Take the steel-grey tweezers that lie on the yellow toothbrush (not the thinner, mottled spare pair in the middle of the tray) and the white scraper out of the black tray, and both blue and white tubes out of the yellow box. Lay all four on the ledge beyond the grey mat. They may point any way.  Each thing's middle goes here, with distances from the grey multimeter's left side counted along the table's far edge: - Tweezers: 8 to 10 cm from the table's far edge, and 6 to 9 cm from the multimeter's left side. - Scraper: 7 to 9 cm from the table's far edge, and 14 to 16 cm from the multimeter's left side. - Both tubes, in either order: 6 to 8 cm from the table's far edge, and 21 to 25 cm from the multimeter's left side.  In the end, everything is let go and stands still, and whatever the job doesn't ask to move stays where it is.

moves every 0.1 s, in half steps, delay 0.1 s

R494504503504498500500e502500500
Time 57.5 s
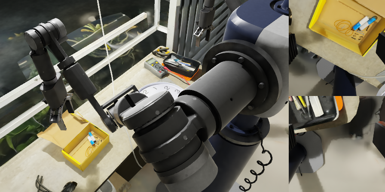C547 R576688520501600493573504568075e631654499 L426677379504600493511506599075e471651363

R476512514514492503500e512496505
R456524515522484504500e521492510
R442534514529476507500e529490515
R434542501531468509500e536488516
R436550481527466511500e540486516
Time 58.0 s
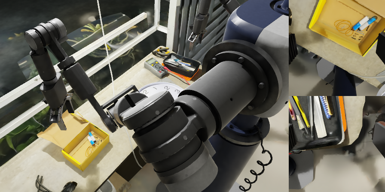C547 R565695521495599509563496577075e635653501 L426677379504600493511506599075e471651363

R443552466521466510500e540484518
R459550455515468510500e536482516
R472540457509474507500e529486513
R489526471506484503500e517490510
R495508491502494502500e508494505
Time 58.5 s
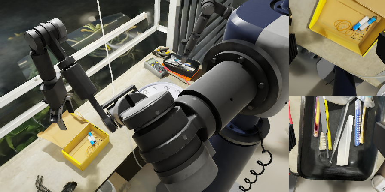C547 R553708512483596520542489590075e644651504 L426677379504600493511506599075e471651363

hold
R500496504
R500496504
R498496504
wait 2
R504508498500500498460
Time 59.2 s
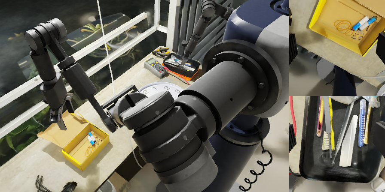C547 R553708511482596520540489591075e645650504 L426677379504600493511506599075e471651363

R506516497500498498460
R507518495500498498460
R509518495500498496470e507488509
R509516495500498498489e507484513
R506512501
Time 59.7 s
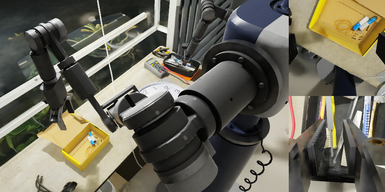C547 R554712510483596520539488591016e646650505 L426677379504600493511506599075e471651363

R506512499500498498500
R506512497
R504510496e501486510
R504510496500500498500e500482514
R504506502
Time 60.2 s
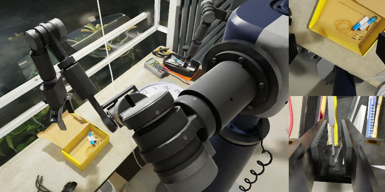C547 R555715509484597520538487592015e647648506 L426677379504600493511506599075e471651363

R502504500500498498500
R502506498
R502506498
R502506498e501484512
R502506498e500480516
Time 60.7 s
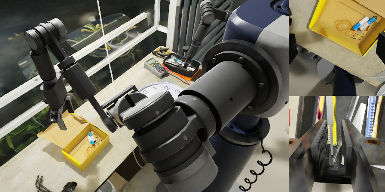C547 R556716509484597520537487592015e647647507 L426677379504600493511506599075e471651363

R504502504
R502502502
R502504500500500498500
R502504500
R500504500e499482512
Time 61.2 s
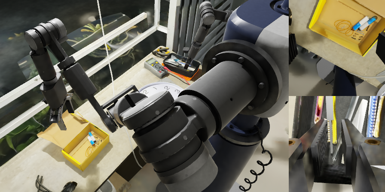C547 R557717509485597520537487592015e648644509 L426677379504600493511506599075e471651363

R502504498e500480514
R502502502500498498500
R502504500
R500504500
hold
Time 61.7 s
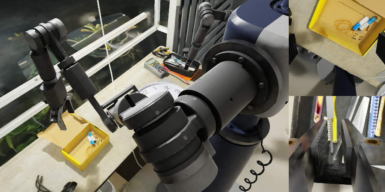C547 R557718509486597520536486592015e647642510 L426677379504600493511506599075e471651363

Re501486510
Re501486510
hold
hold
hold
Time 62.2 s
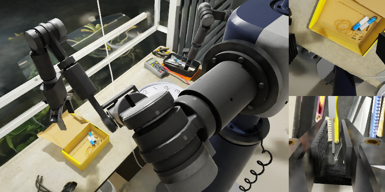C547 R557719508486597520536487592015e647641511 L426677379504600493511506599075e471651363

R502502498
R502504498
R502506500
R500506500
R500506498e499484510
R500504498e499480512
R502502504
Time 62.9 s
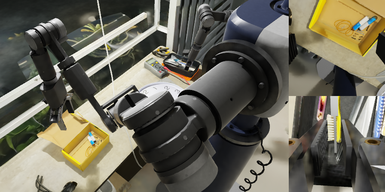C547 R557720508486597519536487592015e647640512 L426677379504600493511506599075e471651363

R502504500
R502506498
R502506500
R502504500e499484510
Re499484510
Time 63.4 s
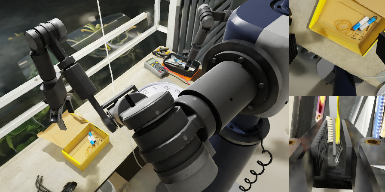C547 R557721508486597519536487592015e647639513 L426677379504600493511506599075e471651363

hold
hold
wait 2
R500500500500500500495
R500500500500500500495
R498500500500500500495
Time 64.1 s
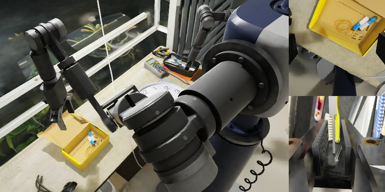C547 R557721508486597520536486592012e647637514 L426677379504600493511506599075e471651363

R500500500500500500495
R500500500500500500495
R500500500500500500495
hold
hold
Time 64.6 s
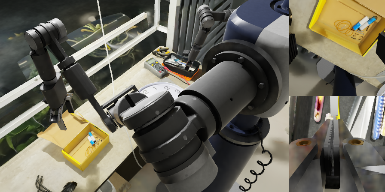C547 R557721508486597520536486592002e647637514 L426677379504600493511506599075e471651363

hold
R498492496500500500508
R497484494
R497476494
R497472494
R494474495e490474515
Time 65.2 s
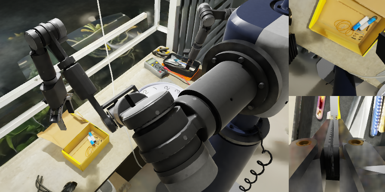C547 R558718507487597520536486592001e646636514 L426677379504600493511506599075e471651363

R496474498e492470517
R498470504
R498470504
R498470500
R498470500
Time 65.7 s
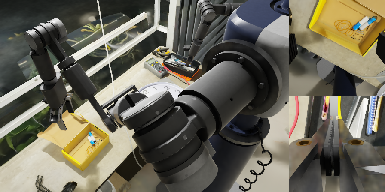C547 R557711506486597519536486592002e644630517 L426677379504600493511506599075e471651363

R498470502e494468515
R498476502e496466516
R500486504
hold
hold
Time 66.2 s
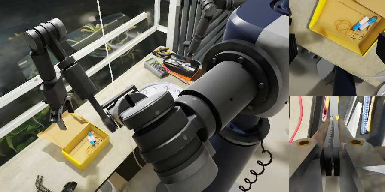C547 R556706506486597520536486592002e642626519 L426677379504600493511506599075e471651363

hold
R482502502502502502500e488502499
R429504504503510510500e453508491
R367502502506520521500e410514480
R320496495507524527500e373514466
R295488482509524529500e354508452
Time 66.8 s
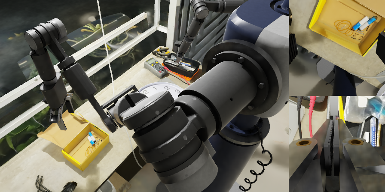C547 R538706508479594525548488587002e631627516 L426677379504600493511506599075e471651363

R294478470509522529500e351500442
R313472458509516529500e366494437
R354472458507512525500e396492442
R411478468504506515500e434492461
R464490482e472496481
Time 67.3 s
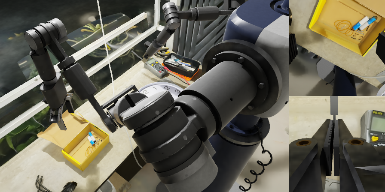C547 R494701502462585537565495576002e601627504 L426677379504600493511506599075e471651363

R491498493
hold
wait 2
R500528496494496495500e498506496
R503592488483488486500e498520486
R510636485478486482500e496532477
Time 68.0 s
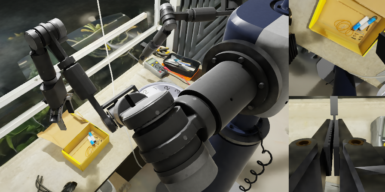C547 R491705501462586534563497578002e598627502 L426677379504600493511506599075e471651363

R511614487481492486500e496528479
R509554493491498493500e497514490
R502512498
hold
hold
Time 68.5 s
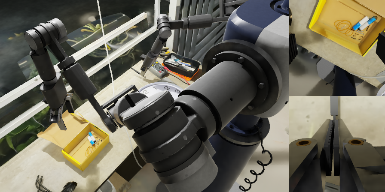C547 R493723499468592523558499581002e598632499 L426677379504600493511506599075e471651363

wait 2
R500504498498500498500
R502508498496500496500
R500508500496500496500
R500510500496500496500
R500508498496500496500
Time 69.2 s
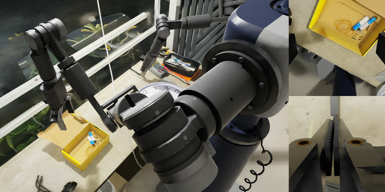C547 R493724499471593521558500582002e597632498 L426677379504600493511506599075e471651363

R500506498496500496500
R500506500
R500506500498500498500
R502506498498500496500
R500504498
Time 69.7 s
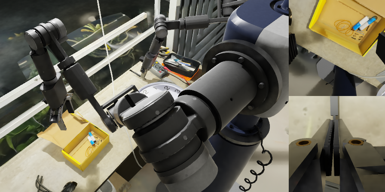C547 R494727498474595519558500582002e595632496 L426677379504600493511506599075e471651363

R498504498498500498500
R500504500496500498500
R500504500
R500504502498500498500
R502504500498500496500
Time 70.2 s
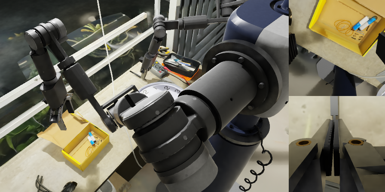C547 R494728498476596517558500582002e593631495 L426677379504600493511506599075e471651363

R500504498
R498504498498500498500
R500504500
hold
hold
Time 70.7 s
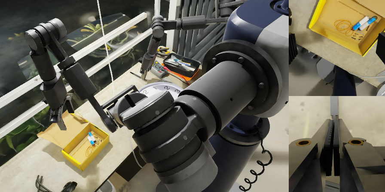C547 R494729498478596516558500582002e592631494 L426677379504600493511506599075e471651363

hold
hold
R500500500500500498529
R500498500500500498529
R498494498500500500521
R500492500
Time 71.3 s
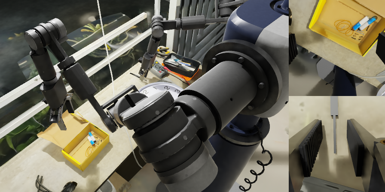C547 R494729498479596516558499582028e592631494 L426677379504600493511506599075e471651363

R500484502502500502500
R500474502504500504500
R502470502503500506500
R502472502503500506500
R502472504506500505500
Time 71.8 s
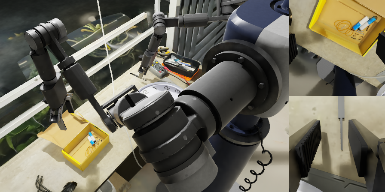C547 R493723497475595516558501582029e594630497 L426677379504600493511506599075e471651363

R500482504
R500480502504500504500
R500474502505500507500
R502472504505500507500
R502472504505500507500
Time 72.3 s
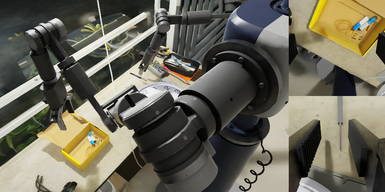C547 R493716497470593520558501582029e597629500 L426677379504600493511506599075e471651363

R502472504507500507500
R500470502507500509500
R500474502505500507500
R502488504
hold
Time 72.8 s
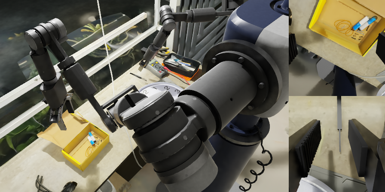C547 R493710497464590525558501582029e600627503 L426677379504600493511506599075e471651363

hold
hold
R511500509e511494509
R544496537502496498500e540480537
R591494568504492496500e581460567
R639492589503492492500e618438585
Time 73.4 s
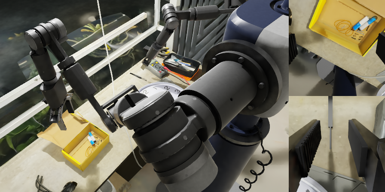C547 R499709501464590525556500583029e607624508 L426677379504600493511506599075e471651363

R679494590499494488500e646424584
R707494577498496486500e663416572
R718494550492500485500e667416552
R703494524489504487500e656424531
R664494506489504489500e623440511
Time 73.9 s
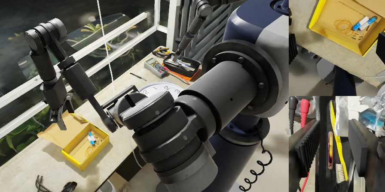C547 R546708515472594518552499586030e641606525 L426677379504600493511506599075e471651363

R603494497493504493500e578464502
R542496503e532486499
R508498503
hold
hold
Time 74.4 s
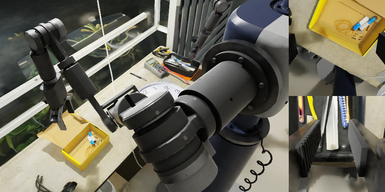C547 R564707515477596515553500585030e657600526 L426677379504600493511506599075e471651363

hold
R508530497500500496500e492514499
R522586486501502492500e476542495
R527600477501502490500e475550493
R518556480499498494500e484528496
R505516490
hold
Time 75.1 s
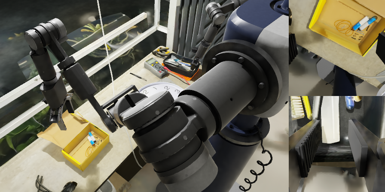C547 R568721512482597515553497585030e653606526 L426677379504600493511506599075e471651363

hold
hold
R500504502
R502506502
R502506502500502500500
R502506502
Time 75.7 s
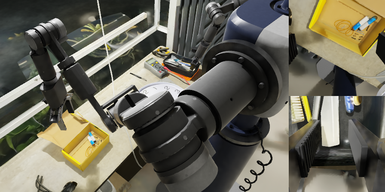C547 R567722513481597515553497585030e653606526 L426677379504600493511506599075e471651363

R500506502
R498504500e488490503
R498502496e486488502
R496498498
R496498496
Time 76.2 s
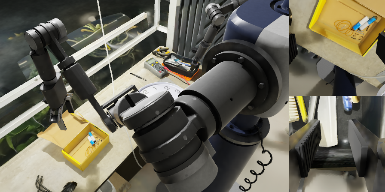C547 R568723513481597516554497584030e652605526 L426677379504600493511506599075e471651363

R496500496
R496500496
R498502498
R500504500
R500504500e490492503
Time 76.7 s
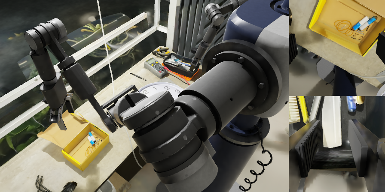C547 R567723512481597515554497584030e651605526 L426677379504600493511506599075e471651363

R500506500e488490503
R500504502
hold
hold
hold
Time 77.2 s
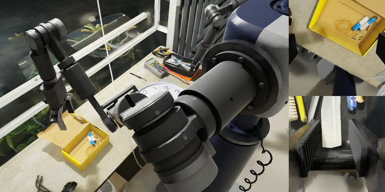C547 R567724512481597515554497584030e650604526 L426677379504600493511506599075e471651363

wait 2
R500500500500500500495
R500500500500500500495
R500500500500500498495
R500500500500500498490
R498500500500500500495
R500502500500500500490
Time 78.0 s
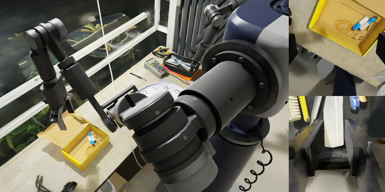C547 R567724512482597515554497584021e649604526 L426677379504600493511506599075e471651363

R500502500500500500490
R500500500500500500495
R500500500500500500495
R500492502500500500495
R500482500500500500505
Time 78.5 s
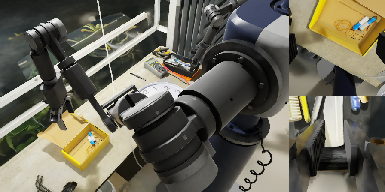C547 R567724512481597515554497584019e650603526 L426677379504600493511506599075e471651363

R500476500
R500472502
R498470502
R498468502e496472504
R498476502e492474503
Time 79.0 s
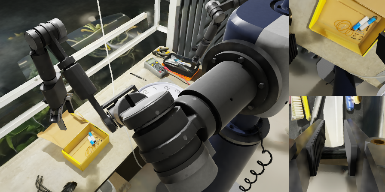C547 R567718512482597515554497584019e651600527 L426677379504600493511506599075e471651363

R500476504
R498472502
R498470502
R498470502
R498470500
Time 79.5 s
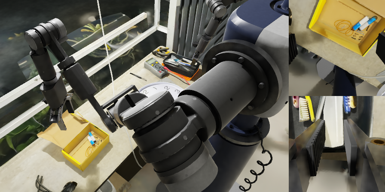C547 R567712512482597515554497584019e651595527 L426677379504600493511506599075e471651363

R498472502e494470501
R500484502e492478501
R500494504
hold
hold
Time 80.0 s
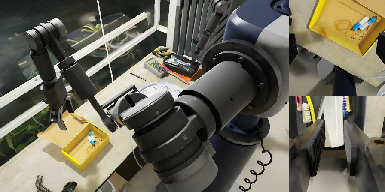C547 R567707513481597516554497584019e651591527 L426677379504600493511506599075e471651363

R490500503e488502501
R458498516506498503500e470510499
R414496531511496507500e446522498
R374494535511494509500e420534493
R344494533513494511500e399544485
R320492525513496513500e382554475
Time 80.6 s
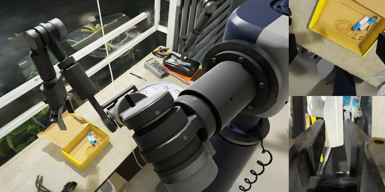C547 R547706520476594522552493585019e639596526 L426677379504600493511506599075e471651363

R310494508511496513500e371562462
R308498489507498513500e367568445
R319506466503502508500e365572429
R339518444499504506500e368570415
R362532423494504501500e380566405
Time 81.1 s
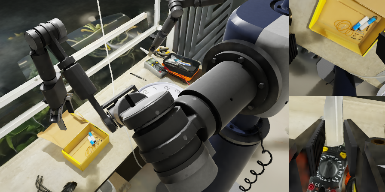C547 R501705522467589531553490584019e608611514 L426677379504600493511506599075e471651363

R391546408490504497500e391560396
R419556391487504495500e405552393
R446562384485504490500e421544395
R468562386483504488500e434534400
R483556394485502488500e449524416
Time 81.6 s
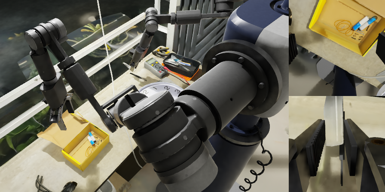C547 R480718501472593525556495583019e584624490 L426677379504600493511506599075e471651363

R493542415489500491500e465516436
R498526443493500493500e478508459
R501510474e490502483
R499502490
hold
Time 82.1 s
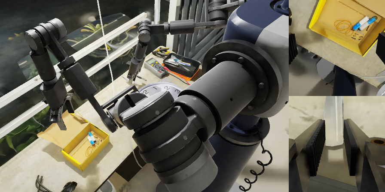C547 R478725487478596519556497583019e577628478 L426677379504600493511506599075e471651363

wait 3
R500502500
R500506498
R500508498
R500508498
R500506498
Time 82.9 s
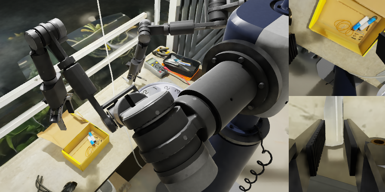C547 R478726486478596519556497583019e576628477 L426677379504600493511506599075e471651363

R500506498
R500506498
R500506498
R500506500
R500506500
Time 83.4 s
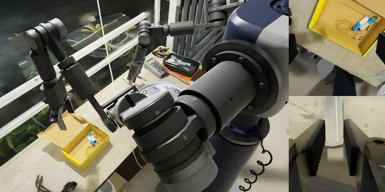C547 R478728486478596519556497583019e576628476 L426677379504600493511506599075e471651363

R500506498
R500506498
R500504498
R500504498
R500506500
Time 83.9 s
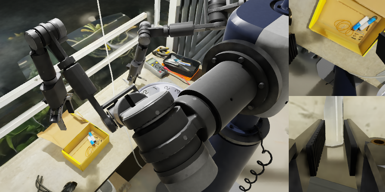C547 R478729486478596519556497583019e576628476 L426677379504600493511506599075e471651363

R500504500
hold
hold
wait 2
R500500500500500500540
R500500500500500500540
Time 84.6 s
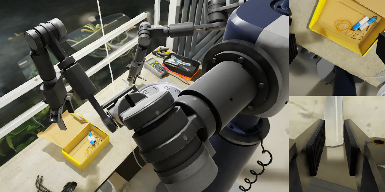C547 R478729486478596519556497583024e576628475 L426677379504600493511506599075e471651363

R500498500500500500540
R500494500500500500526
R500482500500500500513
R500472500500500500506
R500470502
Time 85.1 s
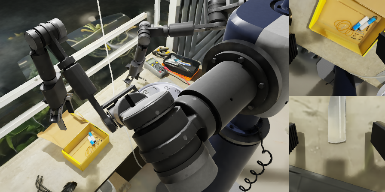C547 R478727485478596518556497583072e576628476 L426677379504600493511506599075e471651363

R500470502
R500478502
R498490502
hold
hold
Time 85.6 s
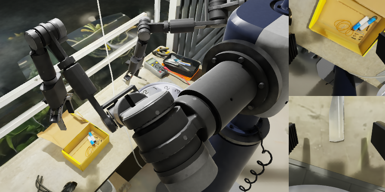C547 R478722485478596518556497583072e577627478 L426677379504600493511506599075e471651363

hold
R499492506500500502500e507500511
R496476520497502508500e519498530
R496452540493502513500e536494556
R502430557492504517500e554490578
R511410566492504519500e569484592
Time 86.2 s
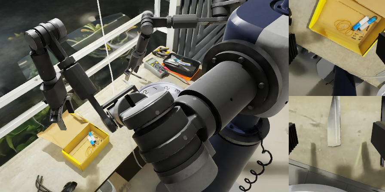C547 R477715489472595515557504582072e582626486 L426677379504600493511506599075e471651363

R523396563490502521500e582476597
R538392558490500521500e594472599
R553394552492498519500e599468589
R560402539494498515500e596468577
R561416527495496512500e586470560
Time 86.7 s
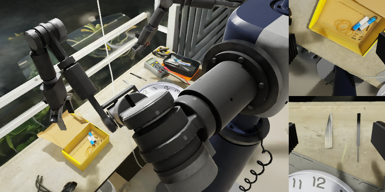C547 R485689500455589505554522581072e602620508 L426677379504600493511506599075e471651363

R551438516497496510500e568476544
R533464512e544484525
R515486506e517492510
R504496502
hold
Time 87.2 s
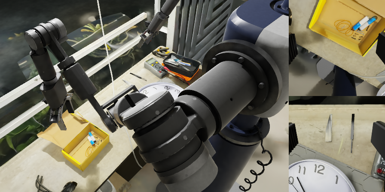C547 R493677502450586502551527582072e614616516 L426677379504600493511506599075e471652362

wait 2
L491516505502510502500e501512488
L477556524509538511500e506542458
L477600546514570516500e515574419
L506632559516590516500e522590390
L548640559517592510500e529588378
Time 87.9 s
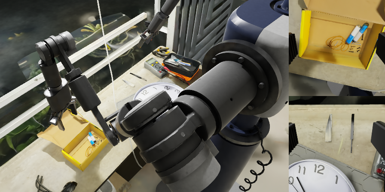C547 R493677502450586502551527582072e614616517 L423691389495600503547499588075e474660353

L577624549516580502500e530568389
L568582523510552499500e520542424
L532536501502520498500e510516467
L508510497
hold
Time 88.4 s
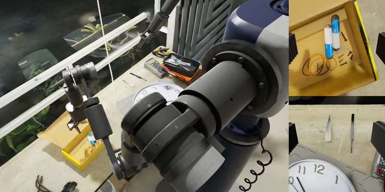C547 R493677502450586502551527582072e614616517 L435711398498599516583493555075e479673333

hold
hold
L500512500502500500462
L498524498504498502462
L501530492504498502472
L503528492504500500492
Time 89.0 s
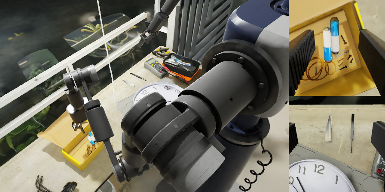C547 R493677502450586502551527582072e614616517 L435714399497598518583492555038e480674331

L503526494504500500506
L501522494
L503520494e501506476
L502518496502500500500e499506476
L499516494
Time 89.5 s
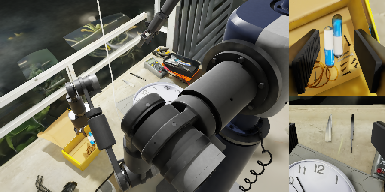C547 R493677502450586502551527582072e614616517 L435720397496598521583492555036e482676326

L501516494502500500500
L500514496
L502514496502500500500
L500512498
L500512498
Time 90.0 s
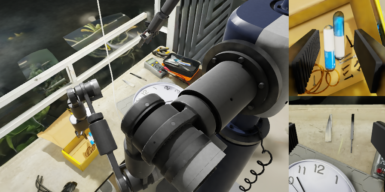C547 R493677502450586502551527582072e614616517 L435723397496597523583491555036e484677322

L500510498502500500500
L500508498
L500508496
L500506498
L500506498502500502500
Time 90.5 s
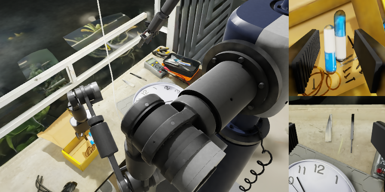C547 R493677502450586502551527582072e614616517 L435725397495597524583490555036e485678321

L500506498
L506506501e497502488
L502504500e491500487
L498506496
L500506498
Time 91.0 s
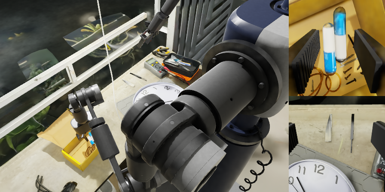C547 R493677502450586502551527582072e614616517 L435727397495597525583490555036e486679319

L500506500
L500504500502500500500
L500504498
L500506498
L500506498
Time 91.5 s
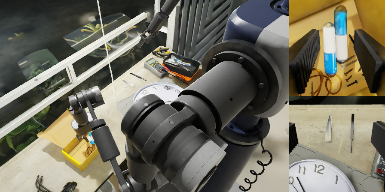C547 R493677502450586502551527582072e614616517 L435728397495597526583490555036e486679318

hold
hold
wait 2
L500500500502500500495
L500500500502500500495
L500500500500500500493
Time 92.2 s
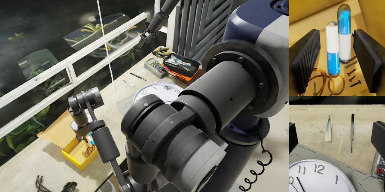C547 R493677502450586502551527582072e614616517 L435728396494596526583490555033e487679318

L500500502500500500493
L500500500500500500493
L500500500500500500493
L500500500500500500493
L500500500500500500495
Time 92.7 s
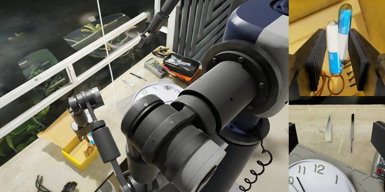C547 R493677502450586502551527582072e614615517 L435729396495596526583490555022e487679318

L500500500500500500493
L500500500500500500495
L500500500500500500495
L500488500500500500507
L500476500
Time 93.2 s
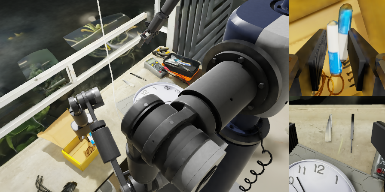C547 R493677502450586502551527582072e614615517 L435728395494597525583491554021e488679319

L507480509
L511478513501498494500
L504474504494500495500
L496468504494500497500e453492503
L498468504494500495500e448492496
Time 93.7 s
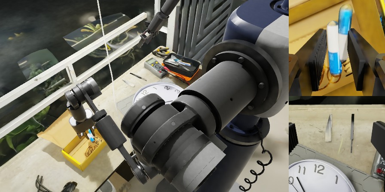C547 R493677502450586502551527582072e614615517 L436722396497597523583490555021e495677332

L492470497492500497500
L494470499494500497500
L498472502494500497500
L496472504e463490504
L493470507e462490498
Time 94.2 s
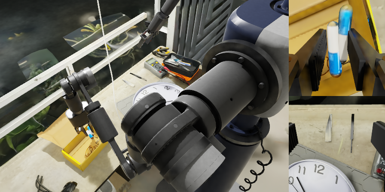C547 R493677502450586502551527582072e614615517 L436715396500598518582490556021e486674335

L488472501
L492472503498500500500
L493470505
L493468507
L493474505e473488505
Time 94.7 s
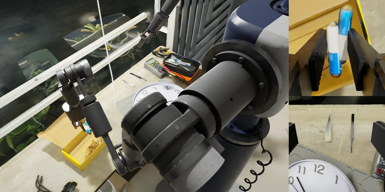C547 R493677502450586502551527582072e614615517 L434708396500599516582491556021e480671337

L489478509e470488503
L481478508
L483478512
L482478514
L482478514
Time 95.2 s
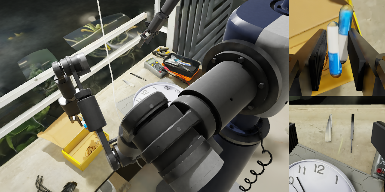C547 R493677502450586502551527582072e614615517 L432702399500599517583490556021e474668340

L483476512
L485480510e473484507
L483482512e471482505
L479484512
L478484516
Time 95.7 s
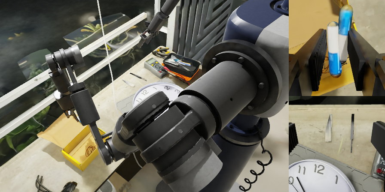C547 R493677502450586502551527582072e614615517 L428697402501599516582490556021e469664343

L478484518
L480484516
L480484516
L480484514
L489490507e482488502
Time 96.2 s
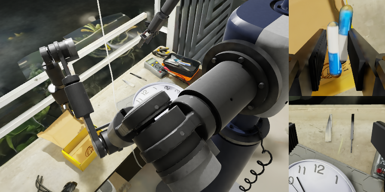C547 R493677502450586502551527582072e614615517 L423694406501599516582490556021e464660346

L496496502e488494497
hold
hold
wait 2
L501504508500504498500e500496504
L505512531504512496500e503494512
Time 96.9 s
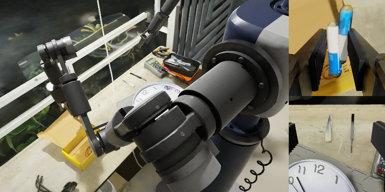C547 R493677502450586502551527582072e614615517 L422693407501599516583490555021e463659346

L513524562508522497500e510494521
L525534589510530497500e517490530
L535542608514538498500e520488538
L545548624516544498500e526484543
L558554631518546498500e529482547
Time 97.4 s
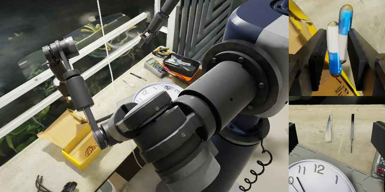C547 R493677502450586502551527582072e614615517 L426702428507597525594485530021e466657352

L568554632520548498500e531480548
L577552627522548500500e533478548
L584548620522544502500e533478544
L587546608520540502500e530478541
L581540591518536504500e526478537
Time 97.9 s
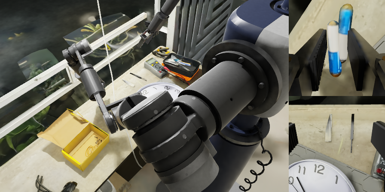C547 R493677502450586502551527582072e614615517 L444715461519591538598486484021e473652364

L571530572514530503500e523480531
L555522550512522503500e518486522
L533512530508512503500e513492511
L515504510e506496505
L506500501
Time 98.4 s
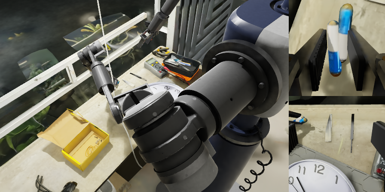C547 R493677502450586502551527582072e614615517 L457721475525587543593492463021e478648370

L502500500
hold
hold
L500506502
L500512502
L502512500
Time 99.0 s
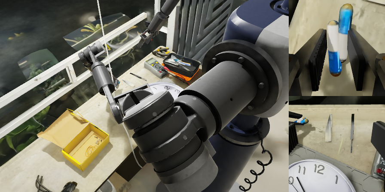C547 R493677502450586502551527582072e614615517 L457722475525587543593492463021e478648369

L500510500e467502484
L502510500e460502482
L491516493
L494512497
L498508500
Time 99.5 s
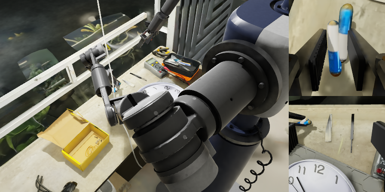C547 R493677502450586502551527582072e614615517 L458725476525587543592492462021e473649367

L500506500e471494491
L500504500e465494486
L491510493
L494506497
L500504500
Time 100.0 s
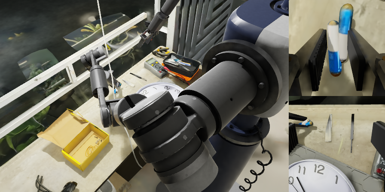C547 R493677502450586502551527582072e614615517 L459726476525587543592492462021e469648365

L500506500e476492495
L500506500e471490493
L492508495
L494506497
L498506500
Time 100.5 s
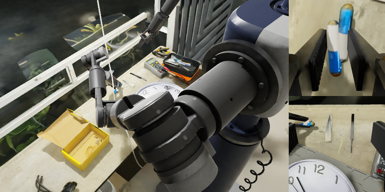C547 R493677502450586502551527582072e614615517 L459727477526586543592491462021e466648364

L500506500e482490498
L500504500e478488498
L492504495
L496502498
hold
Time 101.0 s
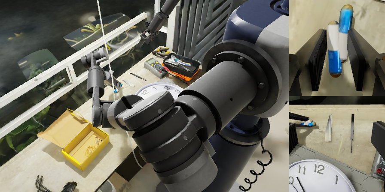C547 R493677502450586502551527582072e614615517 L459727477526586543592492462021e463646364

hold
L500500500498500500514
L498502500498500500512
L500500500500500500509
hold
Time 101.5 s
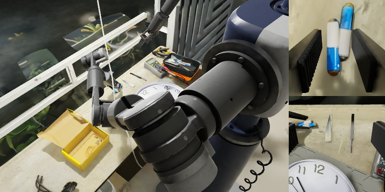C547 R493677502450586502551527582072e614615517 L459729476526587542592491462032e463646364

hold
hold
L498490496
L493478491
L491474489
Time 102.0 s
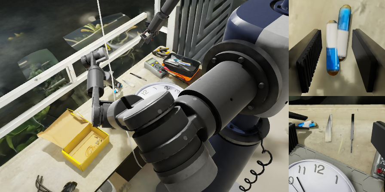C547 R493677502450586502551527582072e614615517 L459727476526587542592491462032e463646363

L491476487
L493484491e476498483
L493484491e472494483
L488482485
L489476487
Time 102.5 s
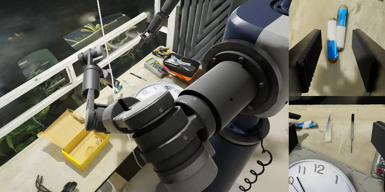C547 R493677502450586502551527582072e614615517 L457722473526587542592491462032e458647359

L489476487
L489476487
L491476487
L491474487
L491476487e478494484
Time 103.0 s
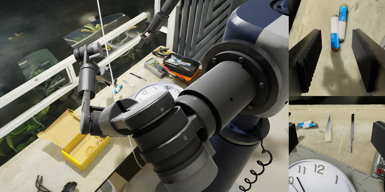C547 R493677502450586502551527582072e614615517 L455715470525587542592492462032e455647356

L493484491e481494488
L493496493
hold
hold
hold
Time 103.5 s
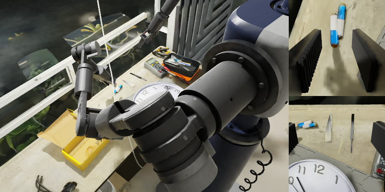C547 R493677502450586502551527582072e614615517 L454712468526587542592491462032e453646354

hold
hold
hold
hold
hold
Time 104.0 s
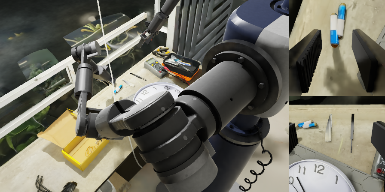C547 R493677502450586502551527582072e614615517 L454712468526587542592491462032e453646354

hold
hold
hold
hold
hold
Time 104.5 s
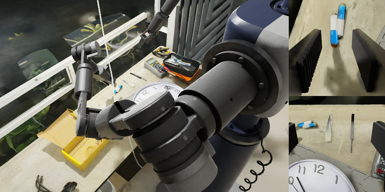C547 R493677502450586502551527582072e614615517 L454712468526587542592491462032e453646354

done
